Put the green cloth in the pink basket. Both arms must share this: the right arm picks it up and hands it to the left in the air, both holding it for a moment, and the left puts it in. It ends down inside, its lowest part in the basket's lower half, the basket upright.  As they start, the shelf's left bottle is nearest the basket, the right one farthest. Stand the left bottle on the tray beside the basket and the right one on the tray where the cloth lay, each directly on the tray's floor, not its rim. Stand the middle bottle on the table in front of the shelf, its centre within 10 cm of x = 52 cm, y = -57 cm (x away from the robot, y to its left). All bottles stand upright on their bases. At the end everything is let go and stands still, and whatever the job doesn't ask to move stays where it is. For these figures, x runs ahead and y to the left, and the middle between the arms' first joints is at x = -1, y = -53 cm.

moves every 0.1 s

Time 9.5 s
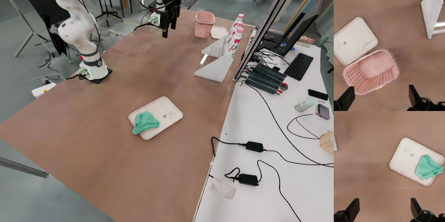C555 R507582416499600502458501409087e399526461 L620570632497600501444500417088e522527689

R494513490501503499500 L502504485497501497500
R488525481501506499500 L504508470495503494500
R480540470502509498500 L505514454492504491500
R478544468502511497500 L505516448491504490500
R478547466502511496500 L507516445490504489500
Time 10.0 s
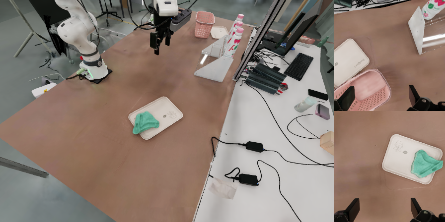C555 R499598403501600505445505417087e395525460 L622576612511599489439498421088e519526688

R478547466502511496500 L506517446491504489500
R478546467502511497500 L507516445490504489500
R478546466502511497500 L507516445490504489500
R479546465501511497500 L508516445490504489500
R480547465501511497500 L508516445491504489500
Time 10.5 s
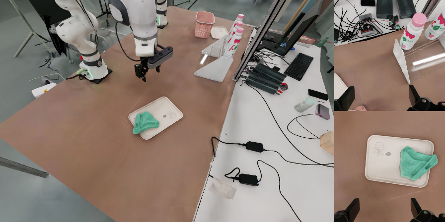C555 R486623384507600507429510431087e394525456 L626584582528591470432497427088e519527684

R479546466502510497500 L509516445491504489500
R479545465502510497500 L508516444491505489500
R479546464502511497500 L508515446490505489500
R480546465502511497500 L508514447491504489500
R480546466502511497500 L507511458493503491500
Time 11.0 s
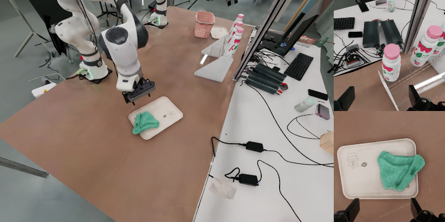C555 R474647366513599508416516447087e402529447 L629592554541578453425499434088e525532675

R480545465502510497500 L506509467495502493500
R485536472501508497500 L504502486497501497500
R489527477501506498500 L502499497
R497510490500503499500 L501497502
R500502497
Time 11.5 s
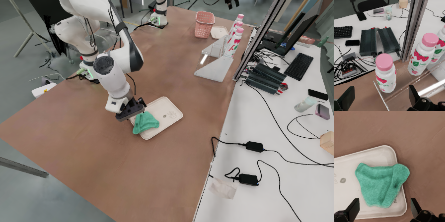C555 R468662355517598508411519457087e408535439 L630593548544574449424500435088e527535671

R502497501
hold
hold
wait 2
R501515493 L505511493
R502529487 L511523486
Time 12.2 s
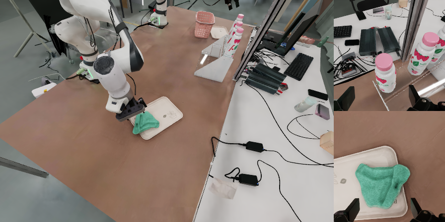C555 R468662355517598508411519458087e408535439 L630594548543575449424500435088e528535671

R503548481500501500500 L517531479
R505553480 L519530478
R504547488 L518525481
R504540495 L517524481
R503527499 L515522483
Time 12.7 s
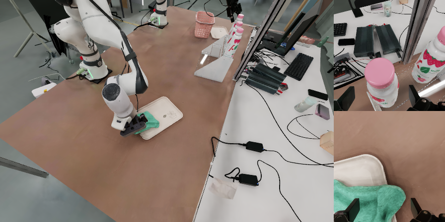C555 R468688348516598508411518459087e420548427 L639611537542575449424499435088e537548660

R503520499 L514520484
R503505499500500501482 L509510492500499499460
R504496501499500503482 L503502497500499499460
R505492502497500506466 L499497501500499499460
R505492503496500508476 L499498501501500500460
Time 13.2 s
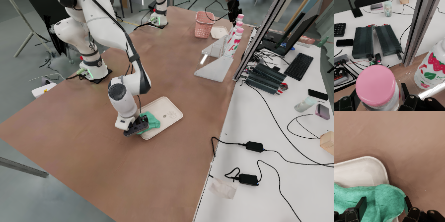C555 R470688348511599505410513458063e422550428 L642615533543574449424499435061e540554656

R505495504497500506466 L500501501501500500460
R504496503499500504476 L500501500500500500460
R500499501500500502466 L500501500500500499460
R500499500500500501476 L500501500500500500460
R502500501500500500468 L499488502501500500460
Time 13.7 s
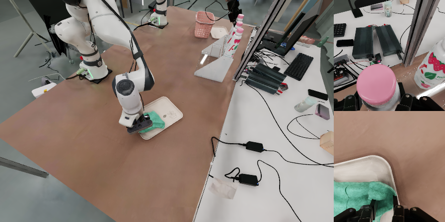C555 R472687349507600503410507458030e424549431 L642615533543574449424500435056e540553657

R501500500500500500469 L497475504
R500500499500500500470 L496466505
R500500500500500500470 L496469504
R502488501 L498486501
R504477501 L499496499
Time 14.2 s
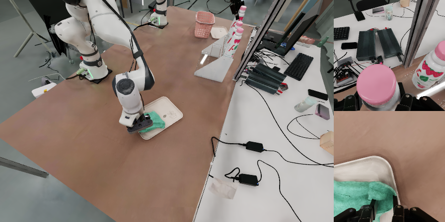C555 R472684349507600503410508458030e423548432 L641603535543575450424500435056e538549659

R507463505
R509460507 L500498498
R515456509 L500497498
R520453511 L500498499
R522451511
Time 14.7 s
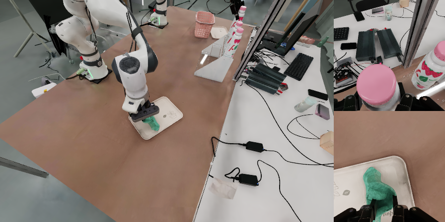C555 R481661353507600503410508458030e418540439 L641603535543575450424500435056e538549659

R521451511
R517460508
R514468507
R506486504
R501497501
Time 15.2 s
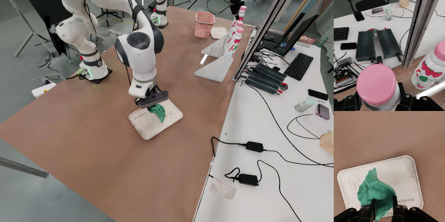C555 R488645357507600503410508458029e415536443 L641603535543575450424500435056e538549659

R498502500
hold
hold
hold
hold
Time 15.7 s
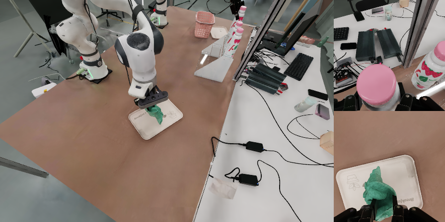C555 R488646357507600503410507458029e415536443 L641603535543575450424500435056e538549659

hold
hold
hold
hold
hold
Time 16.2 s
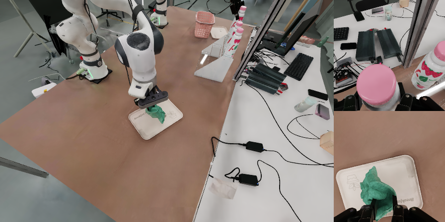C555 R488646357507600503410507458029e415536443 L641603535543575450424500435056e538549659

hold
hold
hold
hold
hold
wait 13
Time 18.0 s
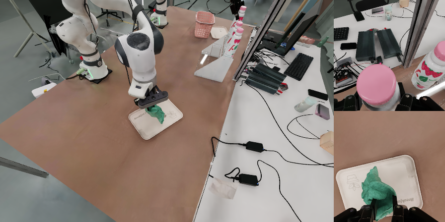C555 R488646357507600503410507458029e414536444 L641603535543575450424500435056e538549660

R505493515501502501490 L504501517500498500490
R509487529502503501490 L508501533
R515478547502503501490 L513501554499496500490
R515476552502504501490 L513500561499496500490
R515477556502505502490 L513502563500496500490
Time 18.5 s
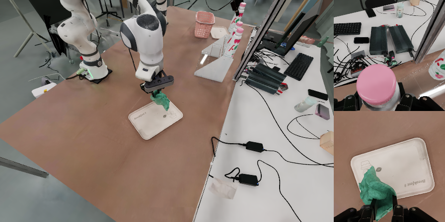C555 R494637376506600506407508463029e409531451 L648603557546575452428500431056e535540670

R516478556503505502490 L512502562500496500490
R516480555503504502490 L512502561500496500490
R516481555502504502490 L512502561499496499490
R516483556502505502490 L513502561499496500490
R516484557502504501490 L513502561500496500490
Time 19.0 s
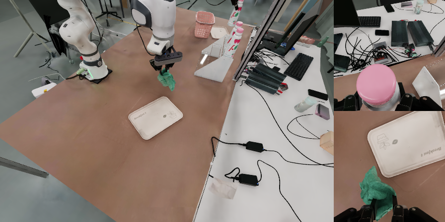C555 R502627404504599511405507470029e402527458 L655604586550574455433500425056e531533682

R516486556502504501490 L513501561500496500490
R517487557502504502490 L513501561500495499490
R517489558502504502490 L513502560500496500490
R518490557503504501490 L514502560500496500490
R518491558503505501490 L514501560499496500490
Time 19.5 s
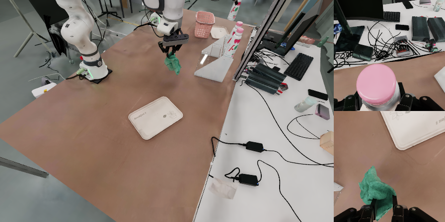C555 R512620437502599515403506478029e400526464 L665605622553575460440500420056e527528691

R518492558502504502490 L513502561500496500490
R519493559502504502490 L512503560500496500490
R520493558503504501490 L513503561500496500490
R519493557503504501490 L513510560500496500490
R519493558502504501490 L513516558500496500490
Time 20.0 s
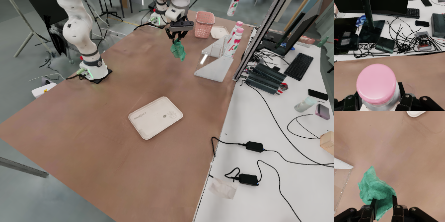C555 R522617469502598519401505484029e404527468 L673608654556575464447500415056e527528697

R520493559502504502490 L512530550500496500490
R520493559502504502490 L512541544500497500490
R520493558503504502490 L508554528
R520493558503504501490 L505558515500499499490
R520493558503504501490 L502560503
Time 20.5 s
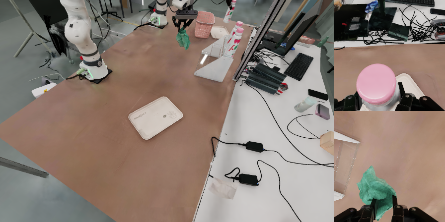C555 R530614497501597523401503490029e411530473 L677630670557575466449499414056e537533700

R520492558502504502490 L501561501
R520492559502504502490 L501556501
R520492559502504502490 L502551502
R520493558503504501490 L502535501
R520492557503504502490 L501522501
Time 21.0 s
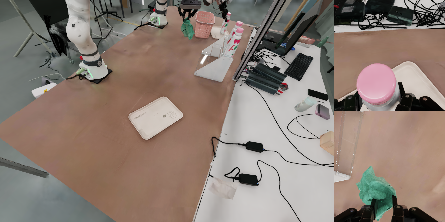C555 R541610531501596528400501498029e424538482 L677659670557575466450500414056e553545704

R516494546502503502490 L500506501
R513495535501502501490 L499501502
R507497515
R502498503
R500499497
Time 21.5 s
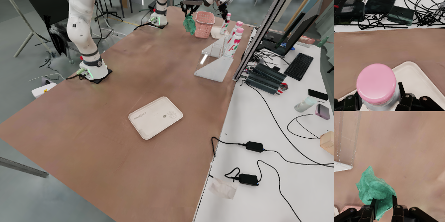C555 R545608543501596529400500501029e430544487 L677660670558574466450500413056e554546705

hold
hold
hold
hold
L500501500500500500532
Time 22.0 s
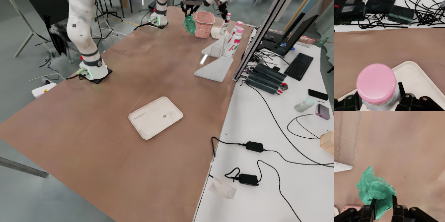C555 R545608543500596529400500501029e430544486 L677660670558574467450500413056e554545705

L500500500500499500532
L500500500500499500532
L500500499500500500524
L500501499500500500515
L500501500500500500506
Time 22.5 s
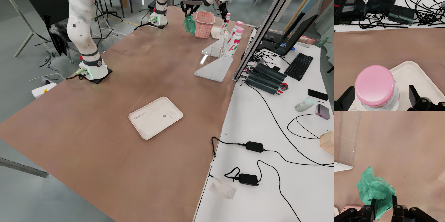C555 R545608543500596529400500501029e430544486 L677660670558575467450500413088e553545705

hold
hold
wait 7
L490487506
L480474512
L465457517
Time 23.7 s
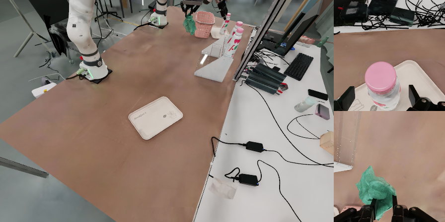C555 R545608543500596529400500501029e430544486 L672653674559574467451501413087e547540705

L459452518
L458451510499502501500
L459450500499504501500
L460451488499506501500
L459453483499507500500
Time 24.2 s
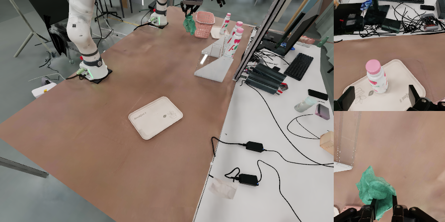C555 R545608543500596529400500501028e430544486 L653626674557573462445500417087e517524700

L456463474498509500500
L454470468497510500500
L452480461497511500500
L453484458497511499500
L453491456497512499500
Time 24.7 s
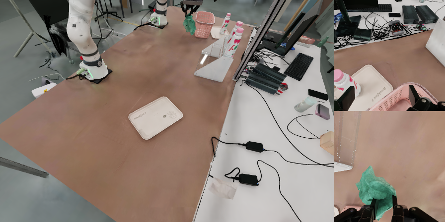C555 R545608543500596529400500501028e430544486 L629613654549570448429498430087e491522696

L454493455497512499500
L454494456497512499500
L454494456498512499500
L454494455498512499500
L455493455497512499500
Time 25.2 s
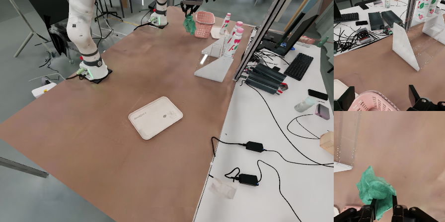C555 R545608543500596529400500501028e430544486 L606609629537567436414497448087e476524697

L455494455497512499500
L455494455497512499500
L455494455497512499500
L455494455497512499500
L455494456498512499500
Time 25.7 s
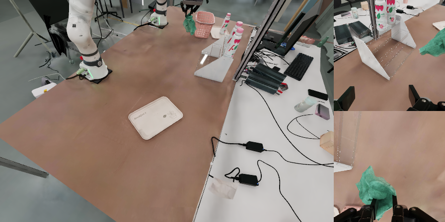C555 R545608543500596529400500501028e430544486 L582606605522563425405498470087e468526701

L455493455498512499500
L456493455497511499500
L457493455497512500500
L457494455497512499500
L459493455497512499500
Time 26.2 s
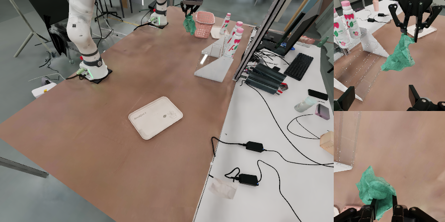C555 R545608543500596529400500501028e430544486 L558602581505559419400500493087e469526703

L467496464498509499500
L475497472499507500500
L489498487499503500500
L497499497
L501501503
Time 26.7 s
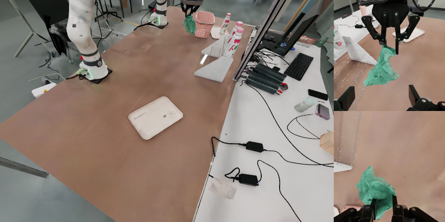C555 R545608543500596529400500501028e430544486 L550601571499557418400500501087e472525702

L499500502
hold
hold
hold
hold
hold
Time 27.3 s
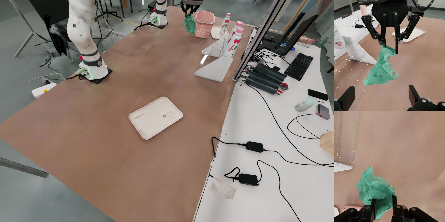C555 R545608543500596529400500501028e430544486 L550601571499557418400500501087e473525701

hold
L503506486
L505512473
L509521457
L511523452
L507523455
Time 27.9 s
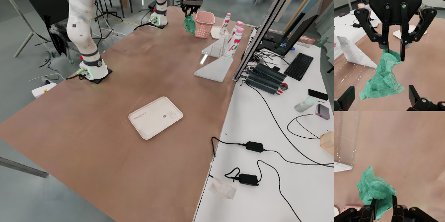C555 R545608543500596529400500501028e430544486 L552610555499557418400500501087e491523691

L504522460
L502520469
L501517473
L502508485500500500460
L501501495500500500460
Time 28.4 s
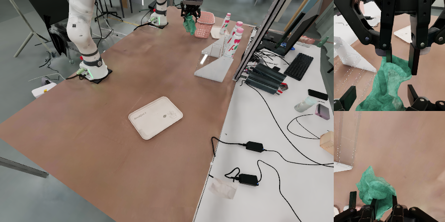C555 R545608543500596529400500501028e430544486 L552618542499557418400500501079e510526681

L501498501500500500460
L499499500500500500460
L501500499500500500460
L502500500500499500460
L502501500500500500460
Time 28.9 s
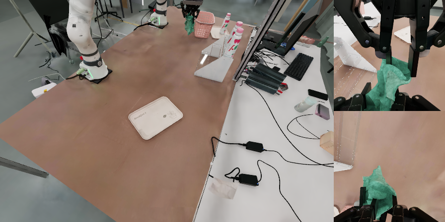C555 R545608543500596529400500501028e431544486 L552617543499557418400500501040e509525682

L500501500500500500460
L501501500500500500460
L501500500500500500460
hold
hold
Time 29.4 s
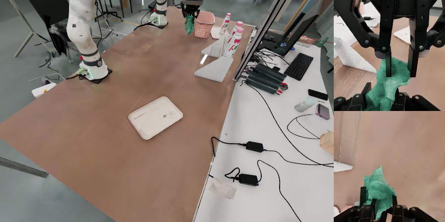C555 R545608543501596529400500501028e431544486 L552617542499557418400499501040e510525682

hold
hold
hold
hold
hold
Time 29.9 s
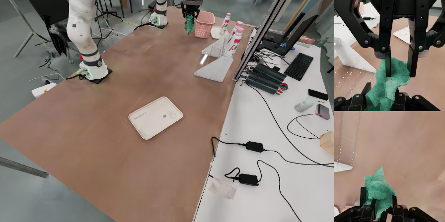C555 R545608543501596529400500501028e430544486 L552617542499557418400499501040e510525682

hold
hold
hold
hold
hold
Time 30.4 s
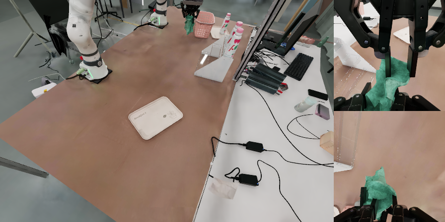C555 R545608543501596529400500501028e430544486 L552617542499557418400499501040e510525682

hold
hold
hold
hold
hold
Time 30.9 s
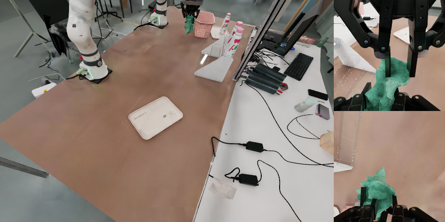C555 R545608543501596529400500501028e430544486 L552617542499557418400499501039e510525682

hold
hold
hold
R499500502 L501501501500500500462
R499499502 L501501501500500500462
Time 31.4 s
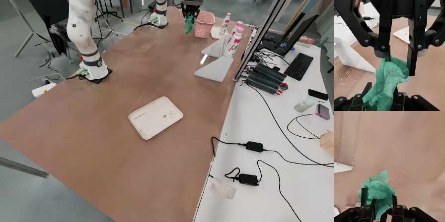C555 R545608543501596529400500501028e430544486 L552618542499557418400500501037e510525682

R499499502 L501500501500499500463
R499499502
R499499502
hold
hold
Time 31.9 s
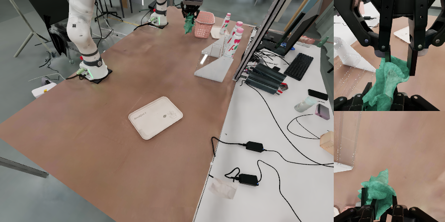C555 R545608543501596529400500501028e430544486 L552618543499557418400499501037e510525682

hold
hold
hold
hold
hold
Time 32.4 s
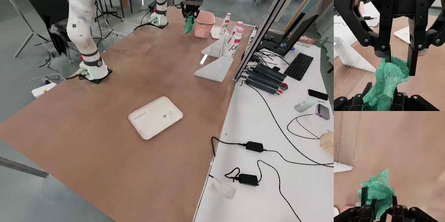C555 R545608543501596529400500501028e430544486 L552618543499557418400500501036e510525682

hold
hold
hold
hold
hold
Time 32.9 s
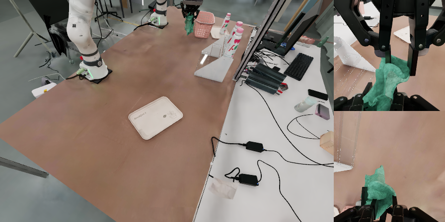C555 R545608543501596529400500501028e430544486 L552618543499558418400500501036e510525682

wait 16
L502499500
L502499500
L502499500
hold
hold
hold
hold
hold
hold
hold
hold
hold
hold
hold
hold
L502499500
L502499500
L502499500
L502499500
L502499500
hold
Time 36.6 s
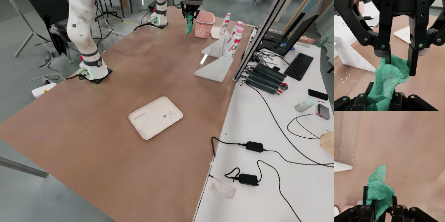C555 R545608543501596529400500501028e430544486 L552618543499558418400499501027e509525682

L502499500500500500470
L502499500500500500476
L501499499500500500481
R500501500500500501532 L501499499500500500481
R500501500500500501532 L501499499500500500481
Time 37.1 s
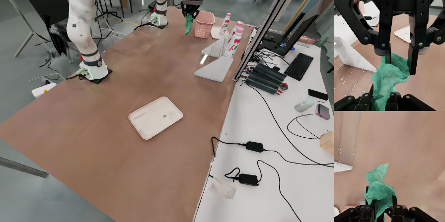C555 R545608543501596529400500501028e430544486 L552618543499558418400500501019e509525682

R500501501500500500532
R503501501501500499524 L499499498
R503501500500500499515 L495499498
R502501499500500500506 L496499498
R502501499 L498499499
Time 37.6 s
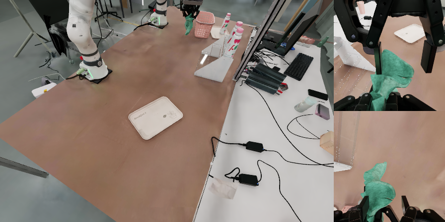C555 R545608543500596529400500501060e431544486 L553618543499558418400500501019e510526682

hold
hold
hold
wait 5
R500487496
R500475493
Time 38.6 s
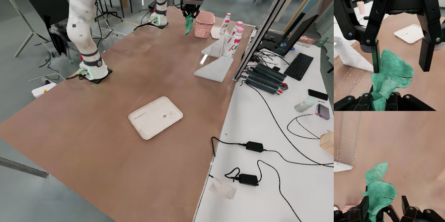C555 R546605542500596529400500501060e431545486 L552618542499558418400500501019e508525682

R505464483497496497528 L508499517504500500490
R509464477495493495528 L517498533507500500490
R516481476492490492526 L525496551511501500490
R520497477490487491516 L527496557513501501490
R522507479490486490507 L529495559515500501490
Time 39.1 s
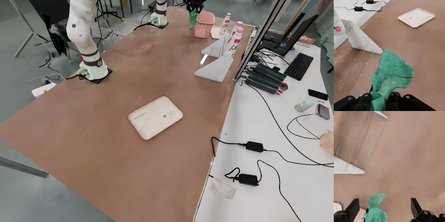C555 R553595531508598517402512482088e433546486 L564616563500570429400500501019e496522690

R522504480490486490500 L529495559515500501490
R521501477490486489500 L529495558514500500490
R520502478490487489500 L529495558514501500490
R520504479490487489500 L528495558514501501490
R519503478490486490500 L529494557514500501490
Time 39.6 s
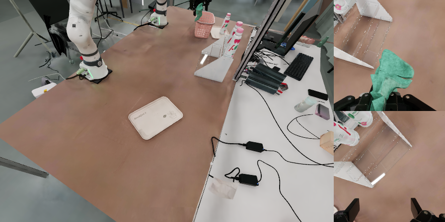C555 R564596519525597503414524454088e432545485 L579614594500586450400500501019e487522695

R520502478490486490500 L530494557514500500490
R520503478491486489500 L529494557514500500490
R520503478491486489500 L529493557514500501490
R518503478490487489500 L530493557513501501490
R519502478490487490500 L530494556513501501490
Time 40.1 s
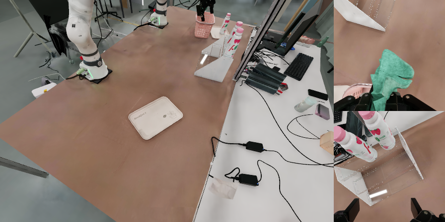C555 R575597507543590495435527429088e430543483 L595611625500596473400500500019e489522695

R519502480491486490500 L530496556513501501490
R520503478491486489500 L530503555513501500490
R520503478490486489500 L529510553513501500490
R519503479490486489500 L525529544511501500490
R519502479491486490500 L521541537509500501490
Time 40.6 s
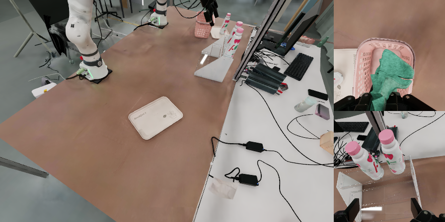C555 R586598496561579493461522410088e430542479 L609618653500600496400500501019e500522696

R520502478491486489500 L514553522505500500490
R520503480491486489500 L509557512503500500490
R520503481491486489500 L503559503
R520503480491486490500 L502559500
R520502481491486490500 L502559499
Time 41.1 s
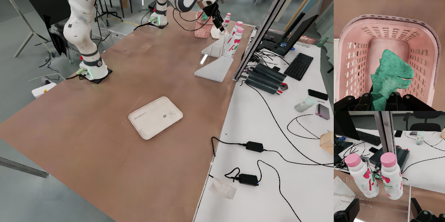C555 R597599484576565497489509401088e433545473 L612648658499600500400499500019e515524697

R519502482491486490500 L502559499
R515501487493489492500 L502555499
R512500490496492494500 L502549500
R506499499498496497500 L502536500
R502499501 L502527500
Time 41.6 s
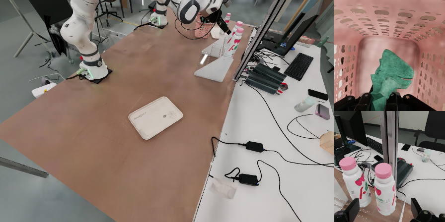C555 R603600478583556503504500400088e438549467 L612673658499600500400499500019e531530697

R499499503 L502513500
R499499501 L502504500
hold
hold
hold
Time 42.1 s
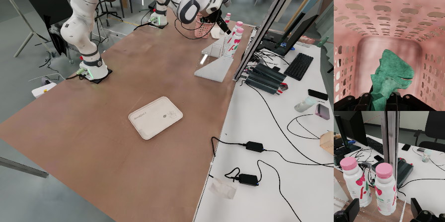C555 R603600479583556503504500400088e438549467 L612675658500600500400500500019e533531697

hold
hold
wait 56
R510506501 L500500500500501500540
R519513502500500501500 L500500500500501500540
R529518503 L500500500500500500540
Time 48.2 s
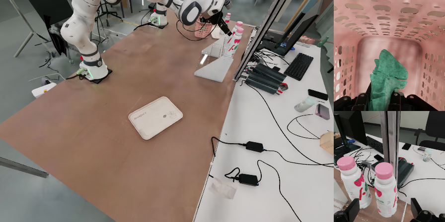C555 R607603479582557503504500400088e441554467 L612675658499600500400499501032e532530697

R530517503500500501500 L499500500500500500540
R529516503500500502500 L499482500500500500533
R529516503 L499464500500500500524
R527514504 L499441501500500500515
R524513504500499501500 L498434501500500500506
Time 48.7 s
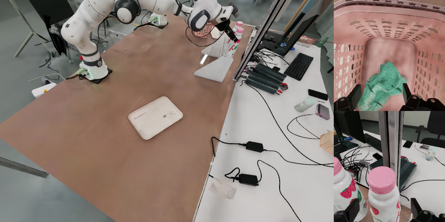C555 R619612480581558503504500400088e452571469 L613661657500600500400500500070e524526697

R513506503500499501460 L498434501
R505500501500500501460 L497436501
R499498502500500500460 L498436498
R499500502500500500460 L499435497
R500501501500500500460 L500441482497498500518
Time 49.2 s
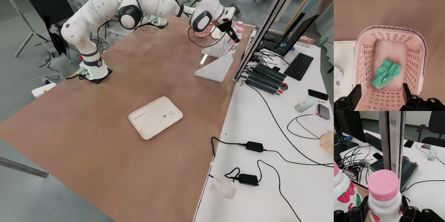C555 R623613480581559504504500400056e455578469 L613623655501600499400501500071e505522697

R500501500500500500460 L500446469494496499518
R500501501500500500460 L500464452492495498515
R500501501499500500460 L501476444491494498506
R498488501500500500460 L502489436490493498500
R496475500 L504494435490493497500
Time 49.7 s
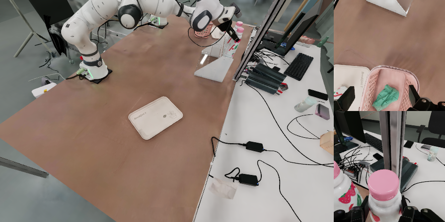C555 R623611481581559503504500400055e454577470 L613608628506598483401504489088e505522695

R494467499 L504495435490493497500
R494470500 L503494435489492496500
R497487500 L504493436489492497500
R499497500 L503493436490493497500
L504493435490493497500
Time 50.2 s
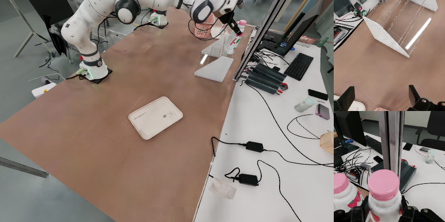C555 R621602480580559503504500400055e452572469 L614604593514592465403505474088e513524691

R501498501 L505493435490492496500
R500498500 L504494436490492496500
R500498500 L504494436490493496500
L505493436490493496500
L505493435490492496500
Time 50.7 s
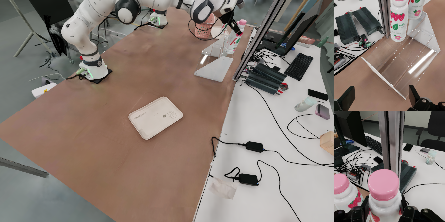C555 R621601480581559504504500400055e452572469 L616601559526583450408504460088e525530682

L505492435490492496500
L506492435489493496500
L507492436489493496500
L507493436490492496500
L505493447492493497500
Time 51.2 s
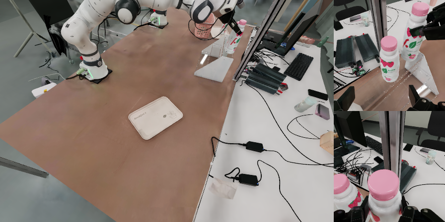C555 R621601480581559504504500400055e452572469 L616598525537570439415500448088e534542666

L505493460494495497500
L506495484497497498500
L503497496
L501498502
L501499502
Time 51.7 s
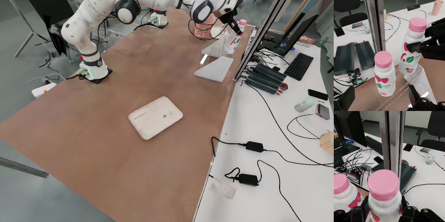C555 R621601480581559504504500400055e452571469 L618596518541567438416500445088e535547660

hold
hold
hold
hold
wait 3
R486500489500504500490
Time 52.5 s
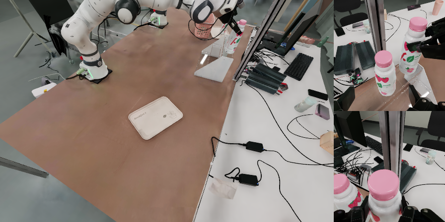C555 R621601480581559504504500400055e452571469 L618596518541567438417500445088e535547660

R472500478500509500490
R453500465499514501490
R446500463499516501490
R444502462500518500490
R446502461500518499490
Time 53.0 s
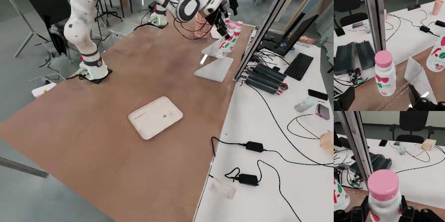C555 R596601461578560482477500403055e434545473 L618596518541567438417500445088e536548659

R447504460499517499490 L506508492
R448504460499518500490 L511517484
R448507459500518500490 L516525476
R450508458499519500490 L516525474
R451510457499519499490 L516521476
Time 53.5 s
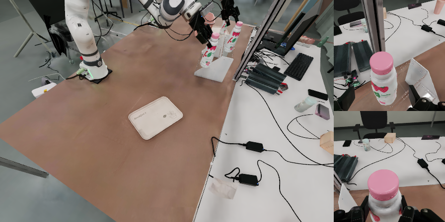C555 R569606439568560457446500416055e418534479 L623607509540567438417499445088e540559651

R452511457499520499490 L516521476
R453513458499519499490 L515520478
R453513457499520500490 L513519480
R454513457500519500490 L507509488500500500460
R454513457500519500490 L502500495501501500460
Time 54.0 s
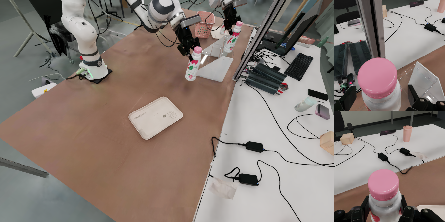C555 R544614416548560436420500440055e409529478 L629615501541567438417499445080e543578642

R454513457499519499490 L499496500501501500460
R453514457499520500490 L499499500501500500460
R455513458499520500490 L498502499500500500460
R455513457499519500490 L498502499500500500460
R455514457500519499490 L499502500500500500460
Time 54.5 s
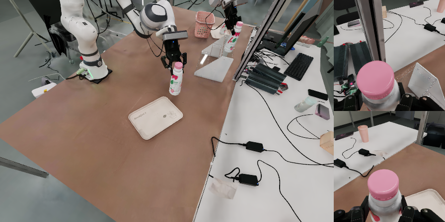C555 R519623394522559422404500472055e406528474 L629614501541567438416500445055e543577642

R454515457500519499490 L499502500500500500460
R456517457500519500490 L498489502500500500460
R457521458499519500490 L497476504
R466534466499516500490 L497467505
R475546474500512500490 L498467505
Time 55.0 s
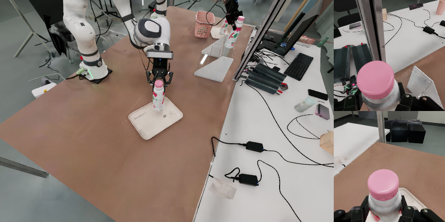C555 R496637373497559419400500504055e414532476 L628605502541567438417500445055e542573643

R490553487500506500490 L499484502
R500552495 L500495500
R506536501
R504522498 L501496499
R504505497 L501495500
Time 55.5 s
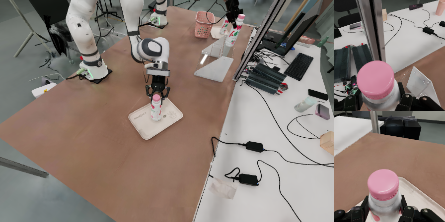C555 R494657372494559419400499507055e430543482 L628604502541567438417500445055e541571644

R502501498 L501495500
L501497500
hold
hold
hold
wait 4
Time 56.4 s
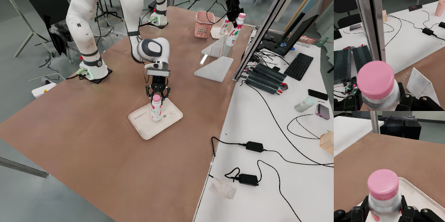C555 R494657371494559419400500508055e431543481 L628603502541567438416500445055e540570644

R501501500500500500533 L482501503500498500490
R501501500500500500533 L465502507500496500490
R501501500500500500533 L444502513501493500490
R500498499499500500526 L439502517501491500490
R501487512499500500518 L436503517500491499490
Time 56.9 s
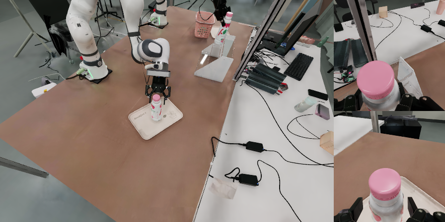C555 R495658372494559419400500507083e430543481 L605603506546568442422500438055e529551650

R501479525500500500509 L436504516499491499490
R501469541 L439504518499491500490
R500466545 L440503517500491500490
R499471537 L441510517500491499490
R499478529 L441515517500491499490
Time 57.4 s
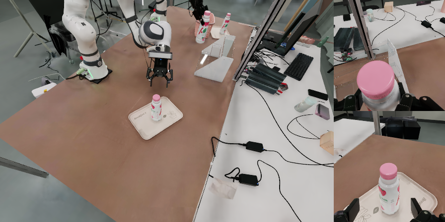C555 R497644391494559420400500507088e415532482 L571607513554567450432500427055e510538656

R498490511 L447530515500493500490
R498497502 L456538514500493500490
R498501498 L473552510499495499490
L484559506499497499490
L497564502
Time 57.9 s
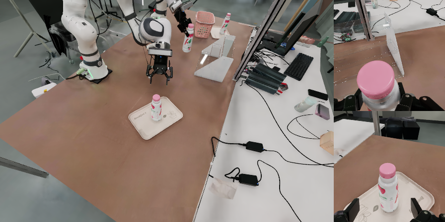C555 R496642392494559420400500508088e412531481 L552632518558568455438501422055e502540652

L503564500
L503558500
L501553499
L502536499
L503522499
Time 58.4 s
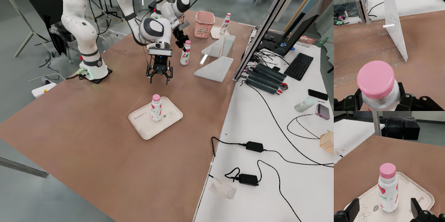C555 R496642392494559420400500507088e412531481 L553659518558567454438501422055e501551641

L503505500
L501504502
L501503502
L501503502
L501503502
L501503502
L501503502
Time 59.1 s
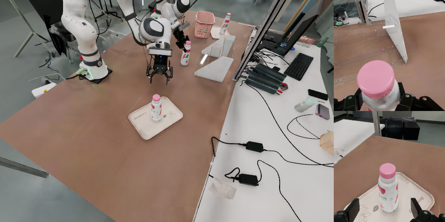C555 R496642392494559419400500507088e412531481 L553660517558567454438500422055e501551641

L500503502
L500503502
L500503502
L500503502
L500503502
L500503502
L500503502500500500532
L500503502500500500532
L501503502500500501532
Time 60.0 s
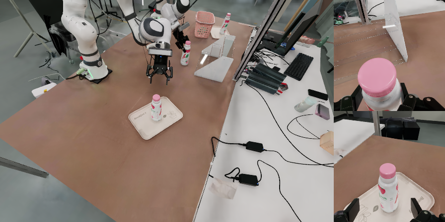C555 R496642392494559419400500507088e412531481 L553661518558567454438500422067e501552641

L501499501500500500525
L501496499500500500516
L500498500500500500507
hold
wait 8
L490490507
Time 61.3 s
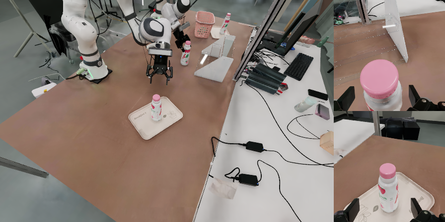C555 R496642392494559419400500507088e412531481 L553660518558567454438500422088e501550642

L481480515
L471466524
L468461527
L474469523
L481478518
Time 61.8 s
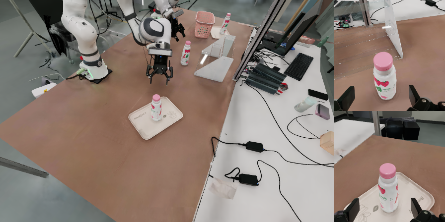C555 R496642392494559419400500507088e412531481 L539644529558567453438499422088e497537655

L492493509
L498499503
hold
hold
hold
hold
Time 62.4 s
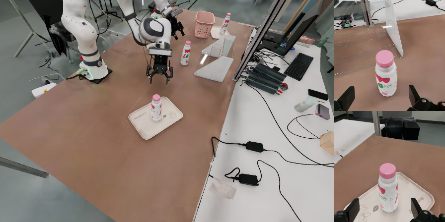C555 R496642392494559419400500507088e412531481 L538643530558567454438500422088e497536657

hold
hold
hold
hold
hold
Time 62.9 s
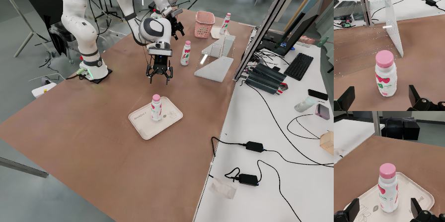C555 R496642392494559419400500507088e412531481 L538643530558567454438500422088e497536657

hold
hold
hold
hold
hold
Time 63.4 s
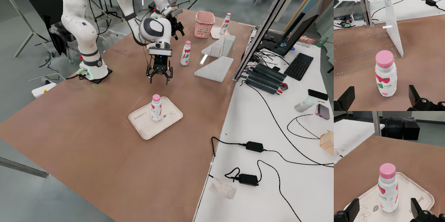C555 R496642392494559419400500507088e412531481 L538643530558567454438500422088e497536657

hold
hold
hold
hold
hold
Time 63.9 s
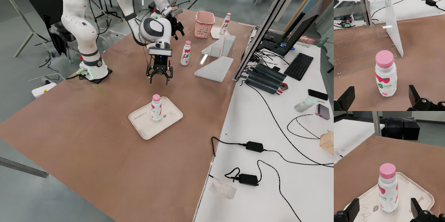C555 R496642392494559419400500507088e412531481 L538643530558567454438500422088e496536657

done
